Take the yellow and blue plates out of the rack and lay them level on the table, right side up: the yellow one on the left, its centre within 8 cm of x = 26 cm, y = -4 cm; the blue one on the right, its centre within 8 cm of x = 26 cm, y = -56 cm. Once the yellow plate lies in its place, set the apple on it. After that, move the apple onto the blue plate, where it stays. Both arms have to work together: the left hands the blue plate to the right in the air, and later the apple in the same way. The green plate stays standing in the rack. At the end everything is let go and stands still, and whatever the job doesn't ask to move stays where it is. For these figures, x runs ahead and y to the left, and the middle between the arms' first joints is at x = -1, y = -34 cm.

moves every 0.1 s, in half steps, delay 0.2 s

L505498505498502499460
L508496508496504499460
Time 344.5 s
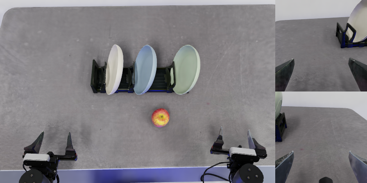C568 R584699297513525596599496487086 L432699293501525597600503498086

L522482523491510496460
L536464536486516493478
L553448555481524490491
L564446564476528487500
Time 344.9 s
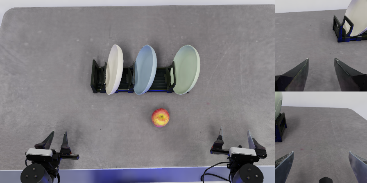C568 R584699297513525596599496487086 L437699297510538592599500489031

L575450574471532485500
L580454579467534484500
L582460580463536485500
L584464580463536485500
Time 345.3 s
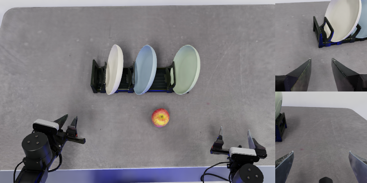C568 R584699297513525596599496487086 L451690312532555577594487470031

L584468580463536485500
L584470578463534485500
L578474571466532486500
L574478564468530488500
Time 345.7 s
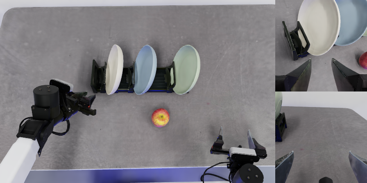C568 R584699297513525596599496487086 L465684327551565556585471456031

L553486544477522491500
L535494524484516494500
L517498510491508498500
L507500504
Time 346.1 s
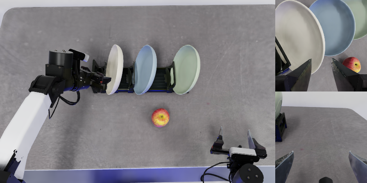C568 R584699297513525596599496487086 L476681337562569538576459450031

L503498503
L501498506
L501498506
L501500504
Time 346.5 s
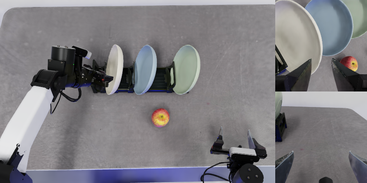C568 R584699297513525596599496487086 L476681337562570536576458450031

hold
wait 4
L515512509
L524522514501500498500
L527526516
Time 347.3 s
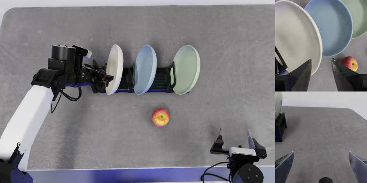C568 R584699297513525596599496487086 L477682338563569535575458449031

L520522513
L517518510
L513516509
L508512508
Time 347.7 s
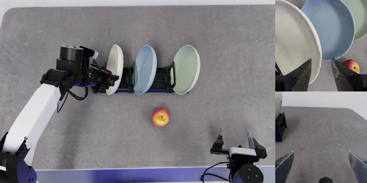C568 R584699297513525596599496487086 L482686340564568535574457448031

L506512507
L508512506
L510512508
L510514508
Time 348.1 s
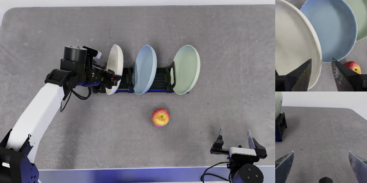C568 R584699297513525596599496487086 L484688341564568535574457448031

L505510505
L503504503
hold
hold
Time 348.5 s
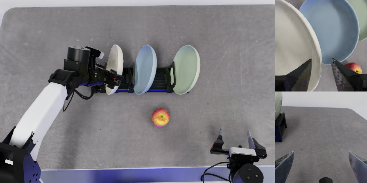C568 R584699297513525596599496487086 L485689341564568535574457448031

hold
hold
hold
hold
hold
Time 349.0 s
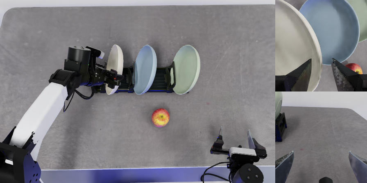C568 R584699297513525596599496487086 L485689342563569536575458449031

hold
L500500500500500500469
L500500500500500500469
L500500500500500500484
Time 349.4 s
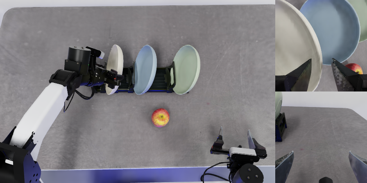C568 R584699297513525596599496487086 L485689342563569536575458449016

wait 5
L502496500
L504490499
L512462499
L523436500
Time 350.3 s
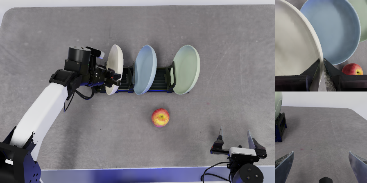C568 R584699297513525596599496487086 L485689342563569536575458449004

L520404499
L513392493
L498418486
L490448484
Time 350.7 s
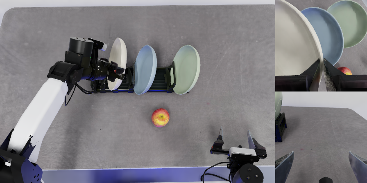C568 R584699297513525596599496487086 L489672342564568536574458448004

L489478490
L493486498
L496492501
L496492501
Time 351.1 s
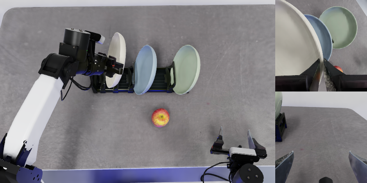C568 R584699297513525596599496487086 L488667340563569535575457450004

L497492503
L497492503
L499492502
L500494500
L500496500
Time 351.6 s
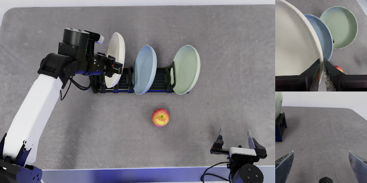C568 R584699297513525596599496487086 L487667340563569535575457450004

hold
hold
hold
L493504489501502506497
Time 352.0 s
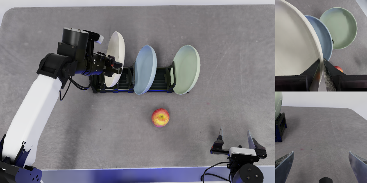C568 R584699297513525596599496487086 L487666340563569536575458449004

L486510477502502514497
L468524448504504530497
L456536425503504543497
L444548411503506553497
L439554408504506557497
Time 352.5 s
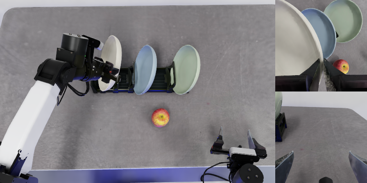C568 R584699297513525596599496487086 L481670329549579537580475446004

L435564407504506557497
L436568409502506555497
L434574412501506553497
L433578414501504553497
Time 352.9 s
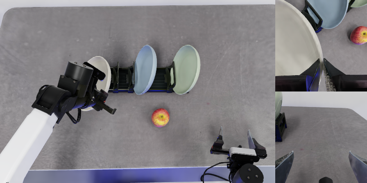C568 R584699297513525596599496487086 L471679313525590537581502442004

L434582418503504551497
L437582423502504549497
L438586427502502547497
L439590429504502547497
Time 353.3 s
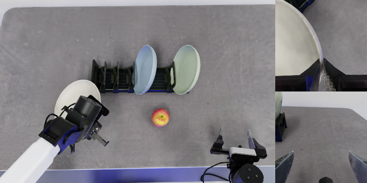C568 R584699297513525596599496487086 L459697294493593536571530436004

L442596434505500542497
L445596440504500540497
L459582461505498528497
L472566478506496517497
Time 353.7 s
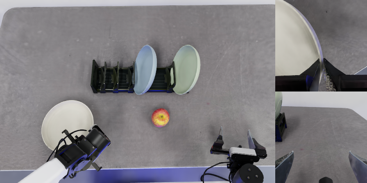C568 R584699297513525596599496487086 L449716281471588536558547433004

L486544493506496509497
L492530500505496505497
L492514502505496505497
L491510498
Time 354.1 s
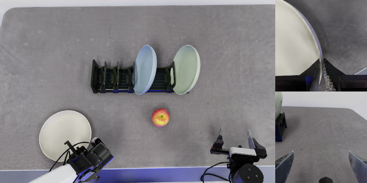C568 R584699297513525596599496487086 L447724279466586538556551434004

L490506494
L492504494
L492504492
L492504492
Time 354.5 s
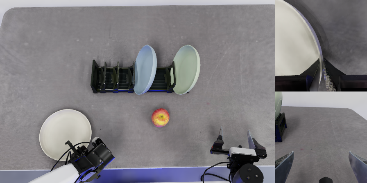C568 R584699297513525596599496487086 L447725280466585540555553436004

L492504492
L492504492
L494502493
L497502495
L497502495
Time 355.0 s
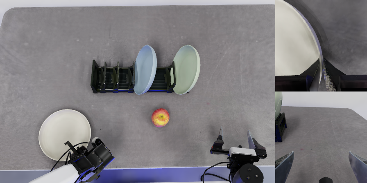C568 R584699297513525596599496487086 L447725280465585540556553436004

L499502496
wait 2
L499498496498500500540
L501494496498500500540
L511474501501500498540
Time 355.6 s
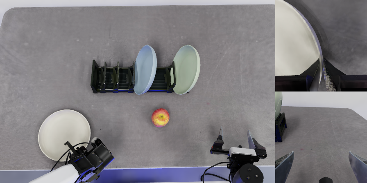C568 R584699297513525596599496487086 L446726278465585538556552435014

L522456507505502495540
L559446522504500484538
L587444534504500476522
L610450544504498468507
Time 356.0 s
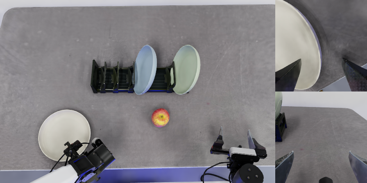C568 R584699297513525596599496487086 L453719279470588536559547434081

L615458547504498466500
L619468552503498464500
L622472558503498464500
L625476561503498462500
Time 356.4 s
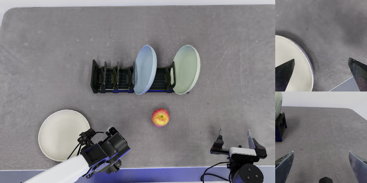C568 R584699297513525596599496487086 L471713286486592535567535435085

L625476561505498462500
L625478561505498462500
L625478563505498462500
L621478562505498464500
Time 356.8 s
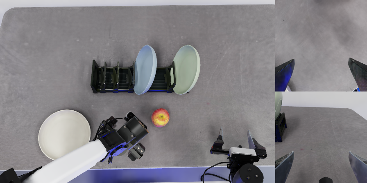C568 R584699297513525596599496487086 L494710296506594534574518436085

L614478560506498466500
L586482546506498474500
L560484534505498480500
L533486525506498490500
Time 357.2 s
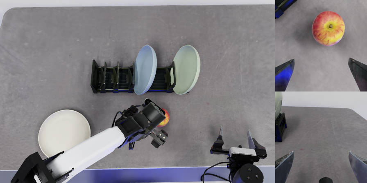C568 R584699297513525596599496487086 L513709304524591533577503437085

L517488518507500494500
L510490514505500497500
L509492512505500497500
L507492513506500499500
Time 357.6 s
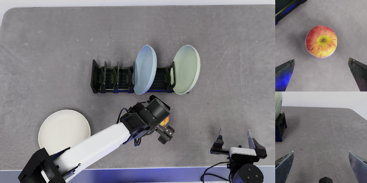C568 R584699297513525596599496487086 L516708306527591532578499437085

L507492513508500498500
L505492511506500499500
L504496507
L503498503
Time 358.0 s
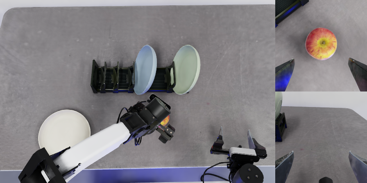C568 R584699297513525596599496487086 L517708307528590534578500437085

hold
hold
hold
L509520512
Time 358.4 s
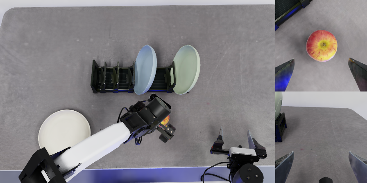C568 R584699297513525596599496487086 L518708307528589535578500437085

L518538520
L518544520
L515532519
L515522517
L509514510
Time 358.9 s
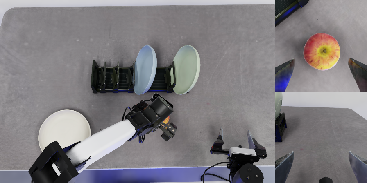C568 R584699297513525596599496487086 L520715310527590535578501437085

L506514507
L504514507
L504516507
L506514507
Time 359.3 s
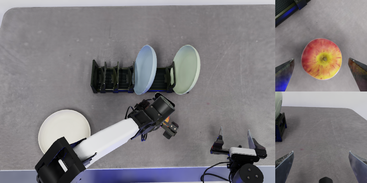C568 R584699297513525596599496487086 L522718312528590535578501437085

L505514505
L505514505
L503510503
L502506501
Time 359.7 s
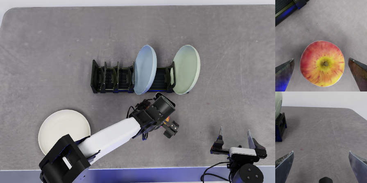C568 R584699297513525596599496487086 L522720313528589535578501437085

hold
hold
hold
L500502500500500500463
L500502500500500500463
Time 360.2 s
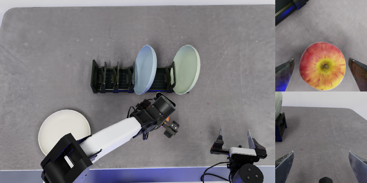C568 R584699297513525596599496487086 L523721314528589535578501437085

L500500500500500500478
L498500500500500500485
L498500499500500500486
L500500500500500500486
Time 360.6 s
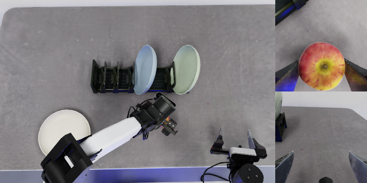C568 R584699297513525596599496487086 L523721314528589535578500437063

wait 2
L500496498
L500492498
L493474498
L487456497
L450444492500502498490
L416446486500506500490
L385460480499508502490
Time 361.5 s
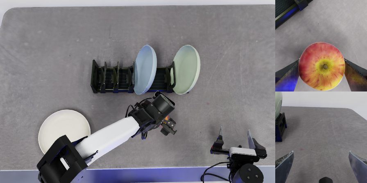C568 R584699297513525596599496487086 L520715312529589535577500436063

L377470478498510500490
L375480472498510500490
L375484472500512500490
L375492472500512500490
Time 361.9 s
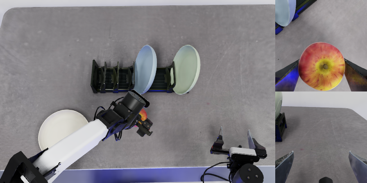C568 R584699297513525596599496487086 L495708309529590533576500434063

L377496471500512500490
L377500469500512500490
L378504467500512500490
L380510467500514500490
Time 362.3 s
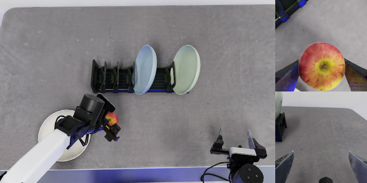C568 R584699297513525596599496487086 L466707304531589532572500431063

L382516466500514498490
L390524464501514498490
L394530465501516498490
L428536475501514498490
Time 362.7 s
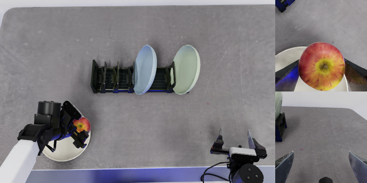C568 R584699297513525596599496487086 L444711300532590531571499430063

L456540482501512498490
L485534491503510495490
L498524499503506497490
L507512502
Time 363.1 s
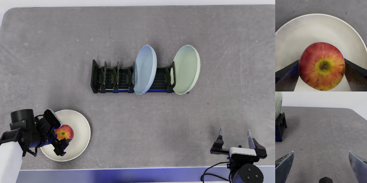C568 R584699297513525596599496487086 L432719296533590529567499426063

L506504500
L505504497
L505504495
L505504495
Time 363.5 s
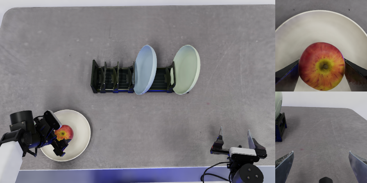C568 R584699297513525596599496487086 L432720297534589530566500425063

L505504495
L504504493
L504502493
L503502495
L503502495
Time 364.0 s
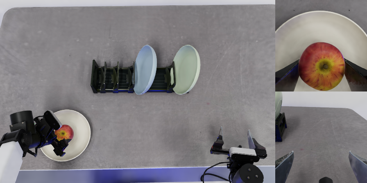C568 R584699297513525596599496487086 L433720297535589531566500425063

L503502495
L503502495
L503502495
L501502496
L501502496
L501502496
L501502496
L501502496
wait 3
L501502498498500499524
L500502498498500499524
L499498502502500500515
L494488518509498502500
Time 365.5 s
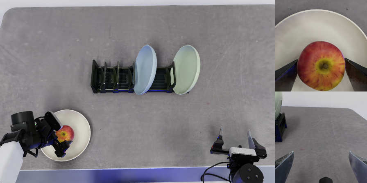C568 R584699297513525596599496487086 L434722294536589526566495425084

L496490516509498502500
L497494511
L498496507
L499494502
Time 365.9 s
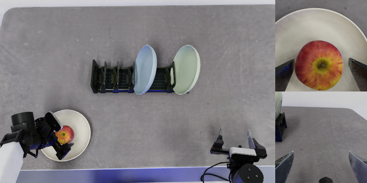C568 R584699297513525596599496487086 L433721296535589529566499425084

L498490500
L497468497
L499450494
L525436508497496495500
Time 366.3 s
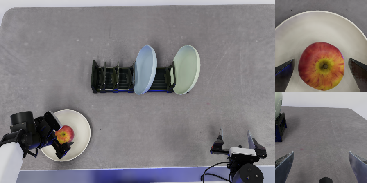C568 R584699297513525596599496487086 L433718296535589530566500425084

L552430520496494491500
L581432535495488487500
L594438546494484483500
L603446554494480483500
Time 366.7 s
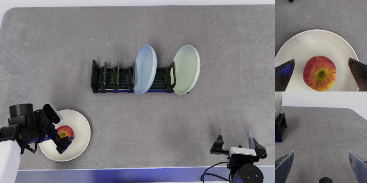C568 R584699297513525596599496487086 L441704301538587531567497426084

L606452560494480483500
L609456563494480483500
L609458565496480483500
L610460567496480483500
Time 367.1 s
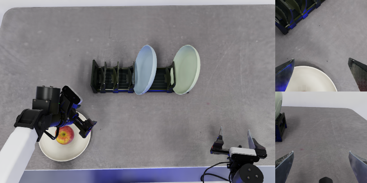C568 R584699297513525596599496487086 L466694313545584531573485434084

L610460569498480482500
L610462569498482482500
L612464568498482482500
L608466567496482483500
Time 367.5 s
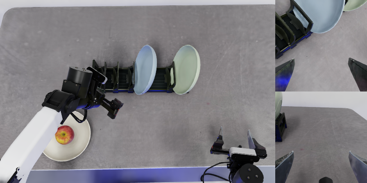C568 R584699297513525596599496487086 L485687324550580534577477440084

L603468563496484484500
L571480546497488488500
L547490529498490492500
L521496517500494498500
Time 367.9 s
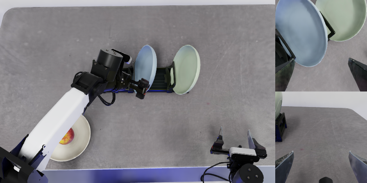C568 R584699297513525596599496487086 L505682335556575536578467447085

L506500509
L499502504
L499504504
L499504504
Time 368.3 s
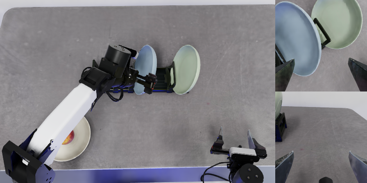C568 R584699297513525596599496487086 L507681336556574537579466449085

L499504504
L501502504
hold
hold
hold
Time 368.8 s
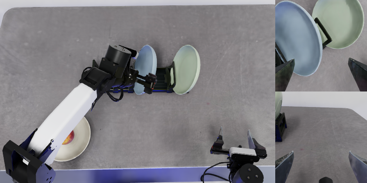C568 R584699297513525596599496487086 L507681337555575537579466449085

hold
L513514509500500500460
L522524513500500498460
L522528513500500500460
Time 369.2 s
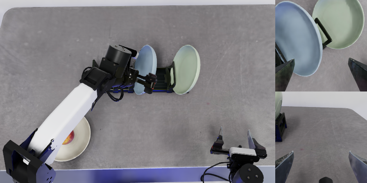C568 R584699297513525596599496487086 L508682338556574537579466449070

L518522512502500500479
L515516511502500500492
L513512509
L508510506
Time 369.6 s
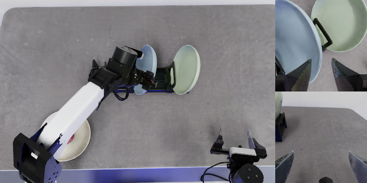C568 R584699297513525596599496487086 L512687340556574537579466449031

L506508507
L508508506
L510510506
L510510506
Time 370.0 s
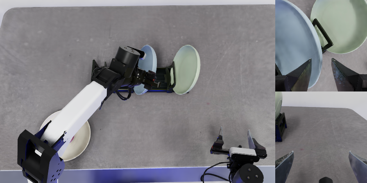C568 R584699297513525596599496487086 L513689341556574537579466449031

L505506505
L501502504
hold
hold
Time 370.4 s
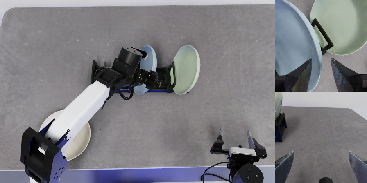C568 R584699297513525596599496487086 L514690341556574537579466449031

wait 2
L500500500500498500470
L500500500500498500470
L500500500500500500485
L501500498500502498495
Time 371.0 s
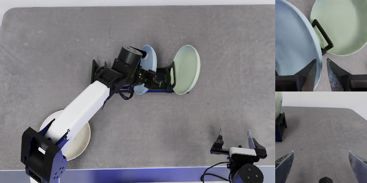C568 R584699297513525596599496487086 L514690342555574538580467450006

L501500498500502498495
L501500498500502498495
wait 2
L503496497
L506492499
L516464498
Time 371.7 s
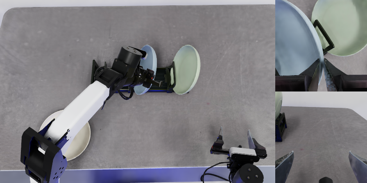C568 R584699297513525596599496487086 L514690342555574538580466450006

L528436497
L529406493
L520396489
L500422485
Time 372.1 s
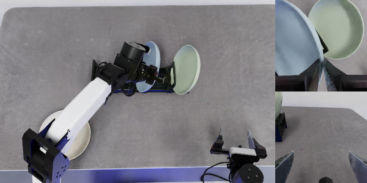C568 R584699297513525596599496487086 L519679342557573538578465448006

L484454486497496505495
L484486494498496507495
L490494501499496504495
L493500504
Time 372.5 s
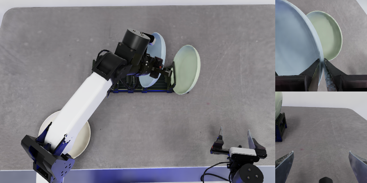C568 R584699297513525596599496487086 L519667339557573536578465448006

L493500504
L493500506
L493500506
L495498505
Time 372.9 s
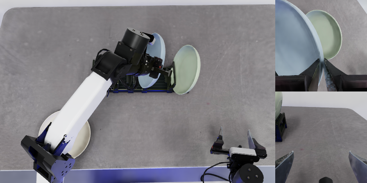C568 R584699297513525596599496487086 L519667339557574536578465449006

L497498503
hold
hold
hold
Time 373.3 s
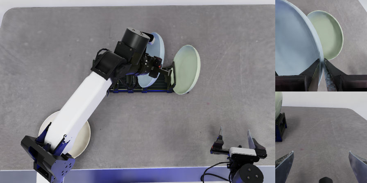C568 R584699297513525596599496487086 L518667340556574537579466449006

R494494501495498503460 L498502490504504507495
R488486501491496506460 L495504481507508513495
R470460504483488515460 L491510455517518527495
R456442505474484521478 L486508436523524535495
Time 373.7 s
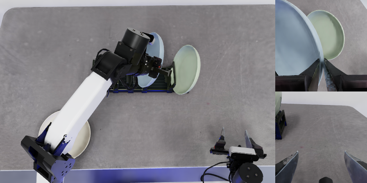C568 R583699297512531594599497489046 L517668337552577537580472446006

R445436504466480527490 L486506427531530542495
R443440502462478528500 L483508426532532545495
R438442501460478529500 L480512429535534549495
R436444500458478529500 L480512429535534549495
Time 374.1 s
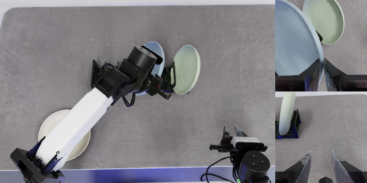C568 R574688298496548587599510499030 L515670325540582541573499431006

R434446500458480529500 L478510429535532549495
R432448499455480528500 L478508429533532547495
R430450499455480528500 L478508431533532547495
R428452500455478528500 L476508432533532549495
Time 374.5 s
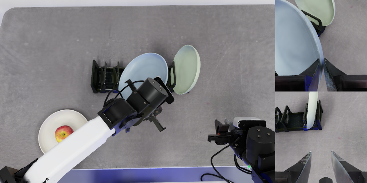C568 R562677299475568569596529506030 L511673310525583551550534420006

R422460501455478528500 L476508432535532549495
R418464502455480528500 L476508432535530547495
R419470504457482527500 L475506436532528545495
R421472506461482524500 L476504440530526544495
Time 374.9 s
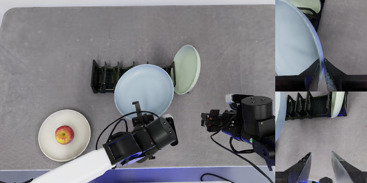C568 R548669301455578543588547507030 L507676295512577563517561422006

R441480503470486518500 L478502456523520533495
R461486500479490514500 L482500471516512523495
R481490499489496507500 L487496489511504512495
R491492498 L489494499508502506495
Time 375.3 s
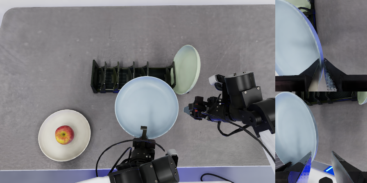C568 R537666303442578523581558504030 L505677285507570571491572431006

R496492499 L492494502
R496494499 L494494501
R496494499 L494494501
R498494500 L496494501
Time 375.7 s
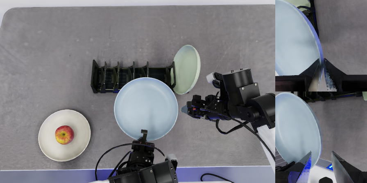C568 R536665302442578521580559503030 L504677285506568573488573432006

R498496500 L496496501
hold
hold
hold
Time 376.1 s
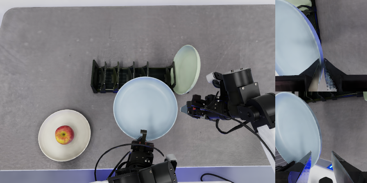C568 R536665302441578521580559503030 L504677285506568573488574433006

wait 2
R489514505499500502500
R479526507
R476532510497500505500
R480526511
R484520508499502502500
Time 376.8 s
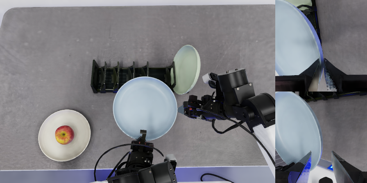C568 R533668303440577520579561503030 L504677285506567574488574433006

R487516505499500502500
R493512506
R493512504
R493514504
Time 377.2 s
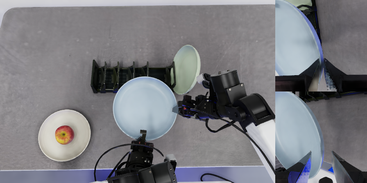C568 R530671304439577519578562502030 L504677285506567574488574433006

R491516504
R491516504
R495512505
R501508504
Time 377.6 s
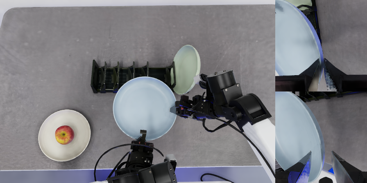C568 R528673304438576518578563503030 L504677285506567574488574433006

R503506503
R502506501
R502506501
R502504501
hold
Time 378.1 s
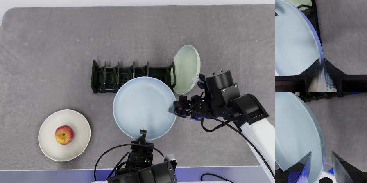C568 R528674305438576519578562502030 L504677285506567574488574433006

hold
R500502502500502500470
R500500500500502500470
R500500500500500500485
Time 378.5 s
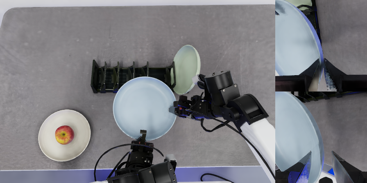C568 R528674305439577519578562502015 L504677285506567574488574433006

R500498500500500500495
R500500500500500500495
R500500500500500500495
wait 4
L502500500498500500540
L502500500498500500540
L500502500498500500540
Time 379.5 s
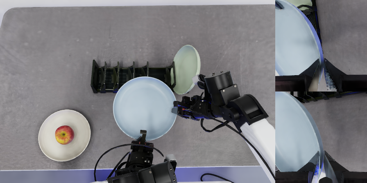C568 R528674305439577519579562501006 L504676285506567574489574434026

L500504498498500500540
L500504498498500500536
L500504498498500500520
L500504500498500500506
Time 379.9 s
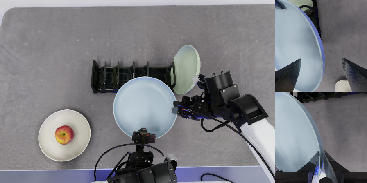C568 R528674305439577519579562501006 L504676285506567574489574434079

hold
hold
hold
L500496498
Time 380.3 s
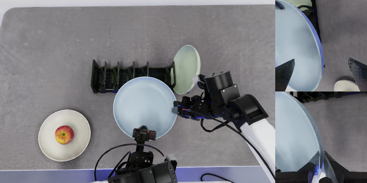C568 R528674305439577519579562501006 L504677285506568573489573433085

L501492496
R505506497 L495474489
R513516493498498500495 L491458482498498499500
R530536486497496497495 L455462485487492489500
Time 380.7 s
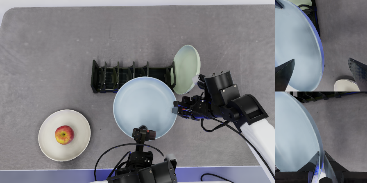C568 R528675305439577519578562501006 L504675284506568573489573433085

R541550481499494496495 L423472491477484481500
R550558479499494494495 L399494499467478477500
R555558480499494496495 L389514501463476474500
R557560481499494496495 L390530505460476471500
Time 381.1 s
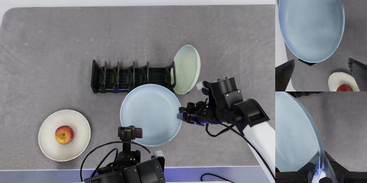C568 R536684301441579516580560500006 L491669283507576565503565424085

R558560483500494498495 L397538508460478471500
R561556489498494499495 L408546511460480471500
R562552491498494499495 L415548513462480471500
R564552492494494501495 L420552516462480471500
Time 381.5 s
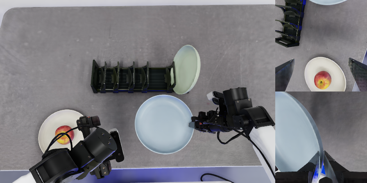C568 R548696298442581513581558500006 L468676286511589544530539413085

R564552492492496502495 L422554518463482470500
R564550494492496502495 L424558517463482470500
R565550496492496502495 L424560517465482468500
R565548496493498504495 L424562517463480468500
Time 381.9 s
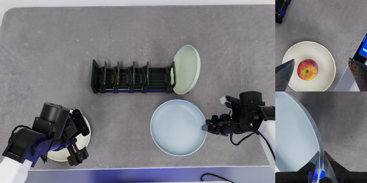C568 R561706298443581509582558498006 L450687290521595523552508415085

R565546498493498504495 L426562517463480468500
R561542503493498504495 L430558518466482472500
R559540506493500504495 L435552519470482472500
R544528501492500502495 L454536514478486479500
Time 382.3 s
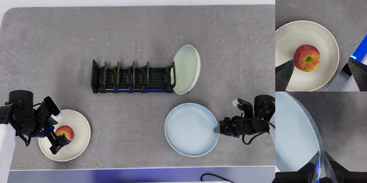C568 R576717300441581506580559494006 L431702295539592502567473430085

R528518495492498502495 L473522507485492483500
R511506493 L492506502493498489500
R502500491 L503500497499502494500
R498498492 L506496499
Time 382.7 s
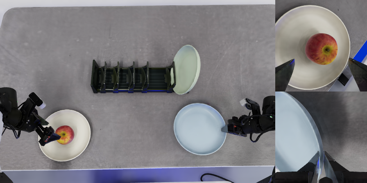C568 R581720300441580504580559493006 L426707296545589496569462438085

R498498492 L506496499
R498498492 L506496499
R498498492 L506496499
R499498494 L506496499
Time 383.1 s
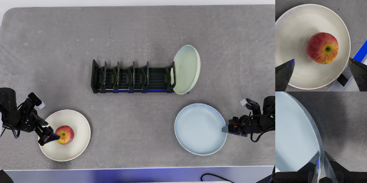C568 R581720300440580504580560493006 L426707296546589496568462438085

R499500496 L504498499
hold
hold
hold
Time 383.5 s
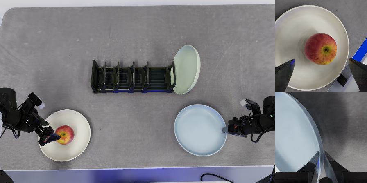C568 R581720300440580503580560492006 L426707296547588496568461437085

R500514498 L510520499
R500526498 L518538499
R500530500499500502495 L519544503
R500524502 L514536505
R498518500 L510530506
R498514500 L509526504
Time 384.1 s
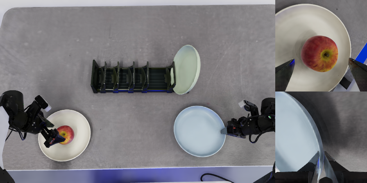C568 R581724299439580501579560492006 L430713296547588495567461436085

R498510500 L505518503
R498506500 L505516503
R498504499 L507516502
R498502499 L506518500
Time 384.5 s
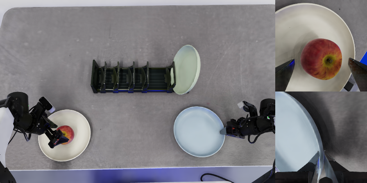C568 R581726300440580502579560492006 L431717296547588496567462436085

L506518500
L506516500
L504510501
L500506502
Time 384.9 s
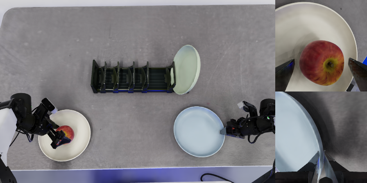C568 R581726300439579502579561492006 L433719296547588496567462436085

L500506500
L500504500
L500504500
L500504500
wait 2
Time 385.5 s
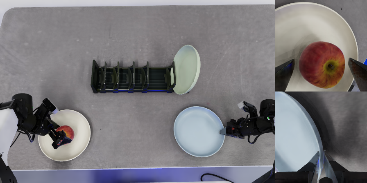C568 R581726300439579502579561492006 L433719296547588496567462437085

hold
hold
R502498500500500500540 L500500500500500500464
R502494500500500500540 L500500500500500500464
R506474499502500500540 L500500500500500500478
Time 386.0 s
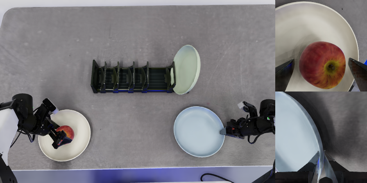C568 R581726299439579502579561492016 L433720296547588496567462437071

R514458498507498496540 L500500500500500500480
R511438493525496492536 L500496500500500500481
R501422489539494490520 L500492500500500500481
R482426488545492491506 L504472499
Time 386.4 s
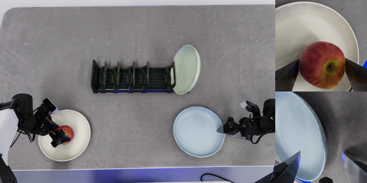C568 R582719299440580507580560496079 L433720296547588496567462437068

R468436489548492492500 L508450500
R455444493550492493500 L541434500
R447448495552490495500 L575428495
R439452497553490499500 L602430495498496500490
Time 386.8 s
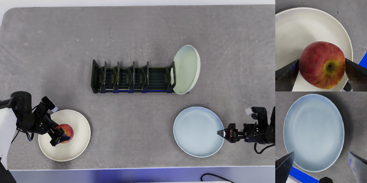C568 R576706295445577531583551521084 L438711296546589496567462436068

R433454496551490499500 L610438495498494500490
R429454497552488501500 L615446498498494500490
R429454497552488501500 L617450499498494500490
R429454495552488503500 L620454500498492500490
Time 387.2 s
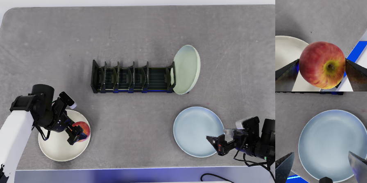C568 R564700292443567547582541541084 L457701295545589495566462435068

R431454495552490503500 L618458503500492502490
R433452494552490503500 L619462505502492501490
R433450494552490503500 L619464507502494501490
R434448494553490505500 L622464508502494500490
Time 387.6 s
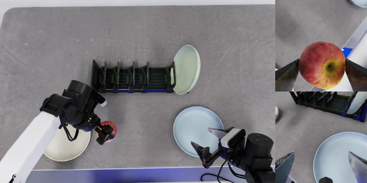C568 R549694289436549559575525561084 L481693293545589494567462436068

R436446492553490507500 L622464508502494500490
R438446493551492508500 L616466510502494500490
R442444492550492508500 L610468509504494501490
R460452498539496507500 L578478507
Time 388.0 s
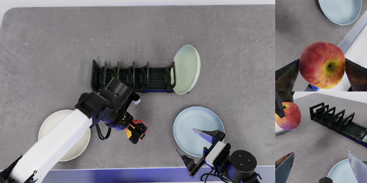C568 R534687285427527563566502575084 L508686293546589494567461436068

R475460500529498507500 L551484506
R490472502516502506500 L520492507
R499478504509502504500 L502496510
R501484506505502505500 L498498509
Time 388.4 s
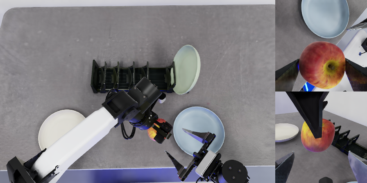C568 R529684284425517564564493577084 L517683293545589494568462437068

R501484504505502505500 L500498508
R500484502505502505500 L501496510
R500484502 L501496510
R500488502 L500498508
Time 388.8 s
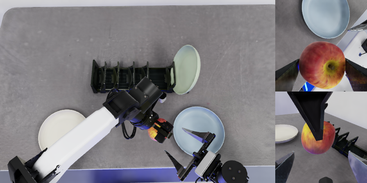C568 R529683285425516564564492576084 L517683293545589495568462437068

R500492502 L499500504
R500494502
R500496500
hold
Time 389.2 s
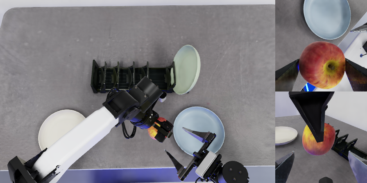C568 R529682285425515565564492576084 L517683294544589496569463437068

hold
hold
hold
R477500516
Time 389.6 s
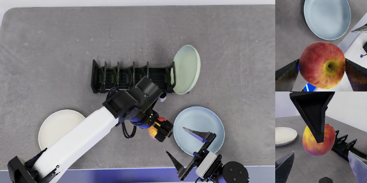C568 R528682285425515565564492576084 L517683294545589496569463437068

R460502529
R458494531
R466488527
R473490523
R478492520
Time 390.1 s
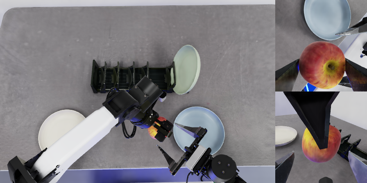C568 R522684290426516565564492576084 L517683294545589496569463437068

R481494515
R485496512
R488496511
R488496511
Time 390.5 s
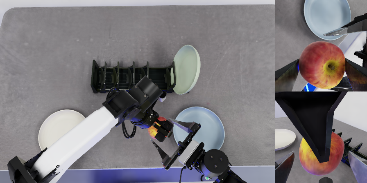C568 R518684293426516565564492576084 L517683294545589496569463437068

R488498511
R488498509
R493496506
R497496503
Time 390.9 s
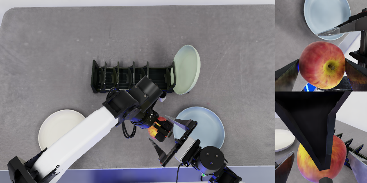C568 R516684295426516565565492576084 L517683294545589496569463437068

hold
hold
R500498500500500500463
R500498500500500500463
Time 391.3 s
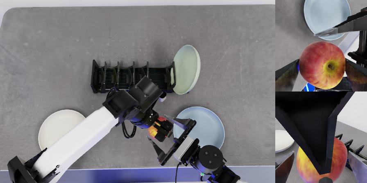C568 R516684295425515565565492576077 L517683294545589496569463437068

R500500500498500500478
R500500502500500500481
R500500500500500500482
R500500500500500500482
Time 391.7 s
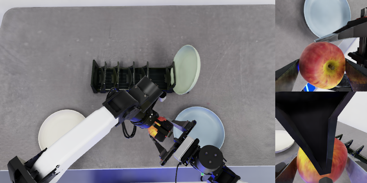C568 R516683295425515565564492576067 L517683294545589496569463437068

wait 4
L500500500500502498514
L500500500498502500514
L502500500498500500510
hold
hold
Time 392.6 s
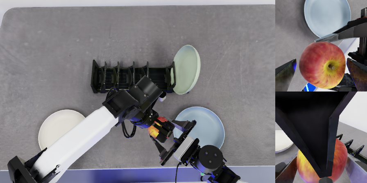C568 R516684295425515565565492576067 L517683294545589496569463437080

hold
L500496498
L496492499
L484470500
L473450501
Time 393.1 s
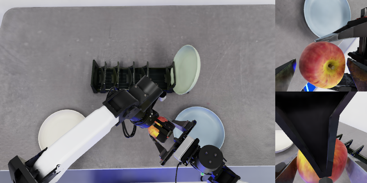C568 R516684295425515565565492576067 L517683294545589495569463438080

R511508503498500499490 L450432498
R524518506495500497490 L429426495
R552540511490500492490 L406450489
R574560514486498487490 L396476481
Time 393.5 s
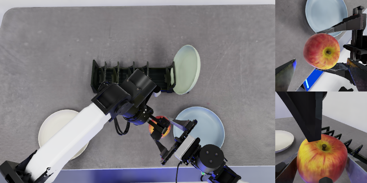C568 R518684297427515566566492575067 L509671295545589496569462438080

R586572515483496484490 L417494482
R590574512482494484490 L445500487
R589576510482492484490 L475502492
R585578509482490486490 L490500494
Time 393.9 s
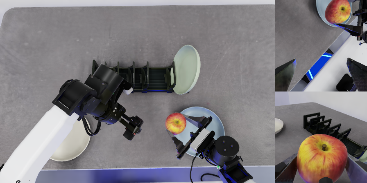C568 R536695302430528566567494574067 L493668292545589496569462438080

R576582506484488487490 L499500496
R565578504487486491490
R539566500495488495490
R516554496500490498490
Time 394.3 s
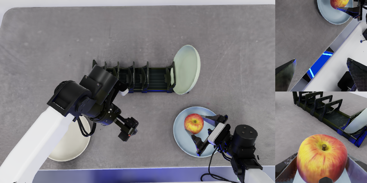C568 R553711305432542560565499576067 L492668292545589496569462438080

R501536496504494499490
R499526494
R496514493
R496508491
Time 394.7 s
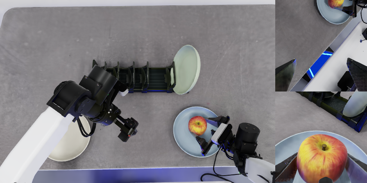C568 R556719305431543558563498577067 L492668292545589495569462438080

R496504491
R496504491
R494504491
R494504491
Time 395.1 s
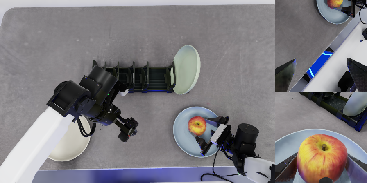C568 R556720305431543558563497577067 L492668292545589495569462438080

R496502491
R496502493
R497502495
R499502496
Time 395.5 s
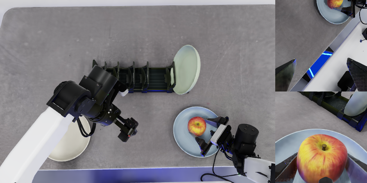C568 R555720305430543558563498578067 L492668292545589495569462438080

hold
hold
hold
R500502498498500500519
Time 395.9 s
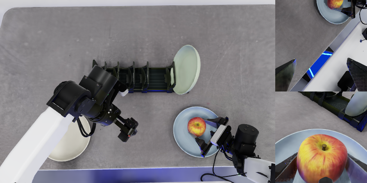C568 R555720304430542557563498578067 L492668292545589495569462438080

R500502498498500500519
R500502500498500500514
hold
hold
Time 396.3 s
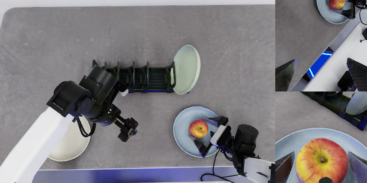C568 R555721304430543557563499578084 L492668292545589495569462438080

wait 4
R500494500
R500490500
R500472500
R500458500
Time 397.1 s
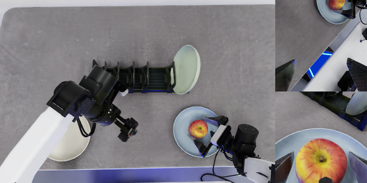C568 R555720304430543557563499578085 L492668292545589495569462438080

R505440495
R507432488
R514430482
R519436477
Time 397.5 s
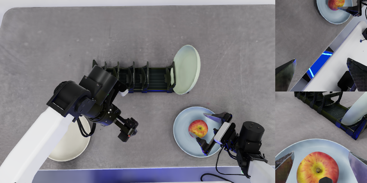C568 R557706304430542558563497578085 L492668292545589495569462438080

R515454478
R510470481
R503488489
R500494494
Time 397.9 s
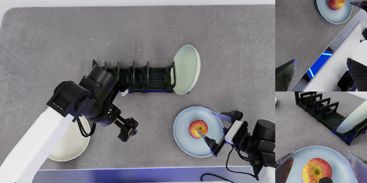C568 R559697301430543557563499578085 L492668292545589495569462438080

hold
hold
R499496502
R499496502
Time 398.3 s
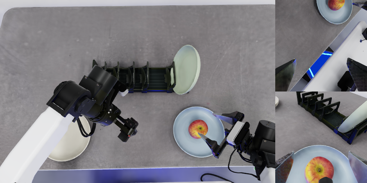C568 R559697301430543556563500578085 L492668292545589495569462438080

hold
hold
hold
hold
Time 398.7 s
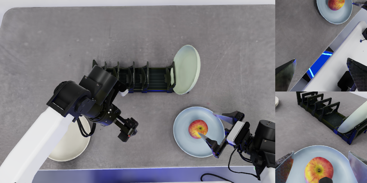C568 R559697301430543557563500578085 L492668292545589495569462438080

hold
hold
hold
hold
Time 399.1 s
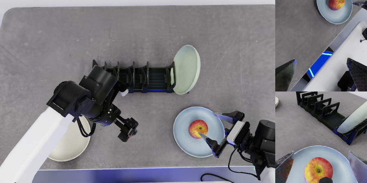C568 R560697301430543557563499578085 L492668292545589495569462438080

hold
hold
hold
hold
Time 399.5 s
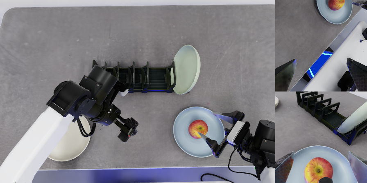C568 R559697301430543557562499578085 L492668292545589495569462438080

done
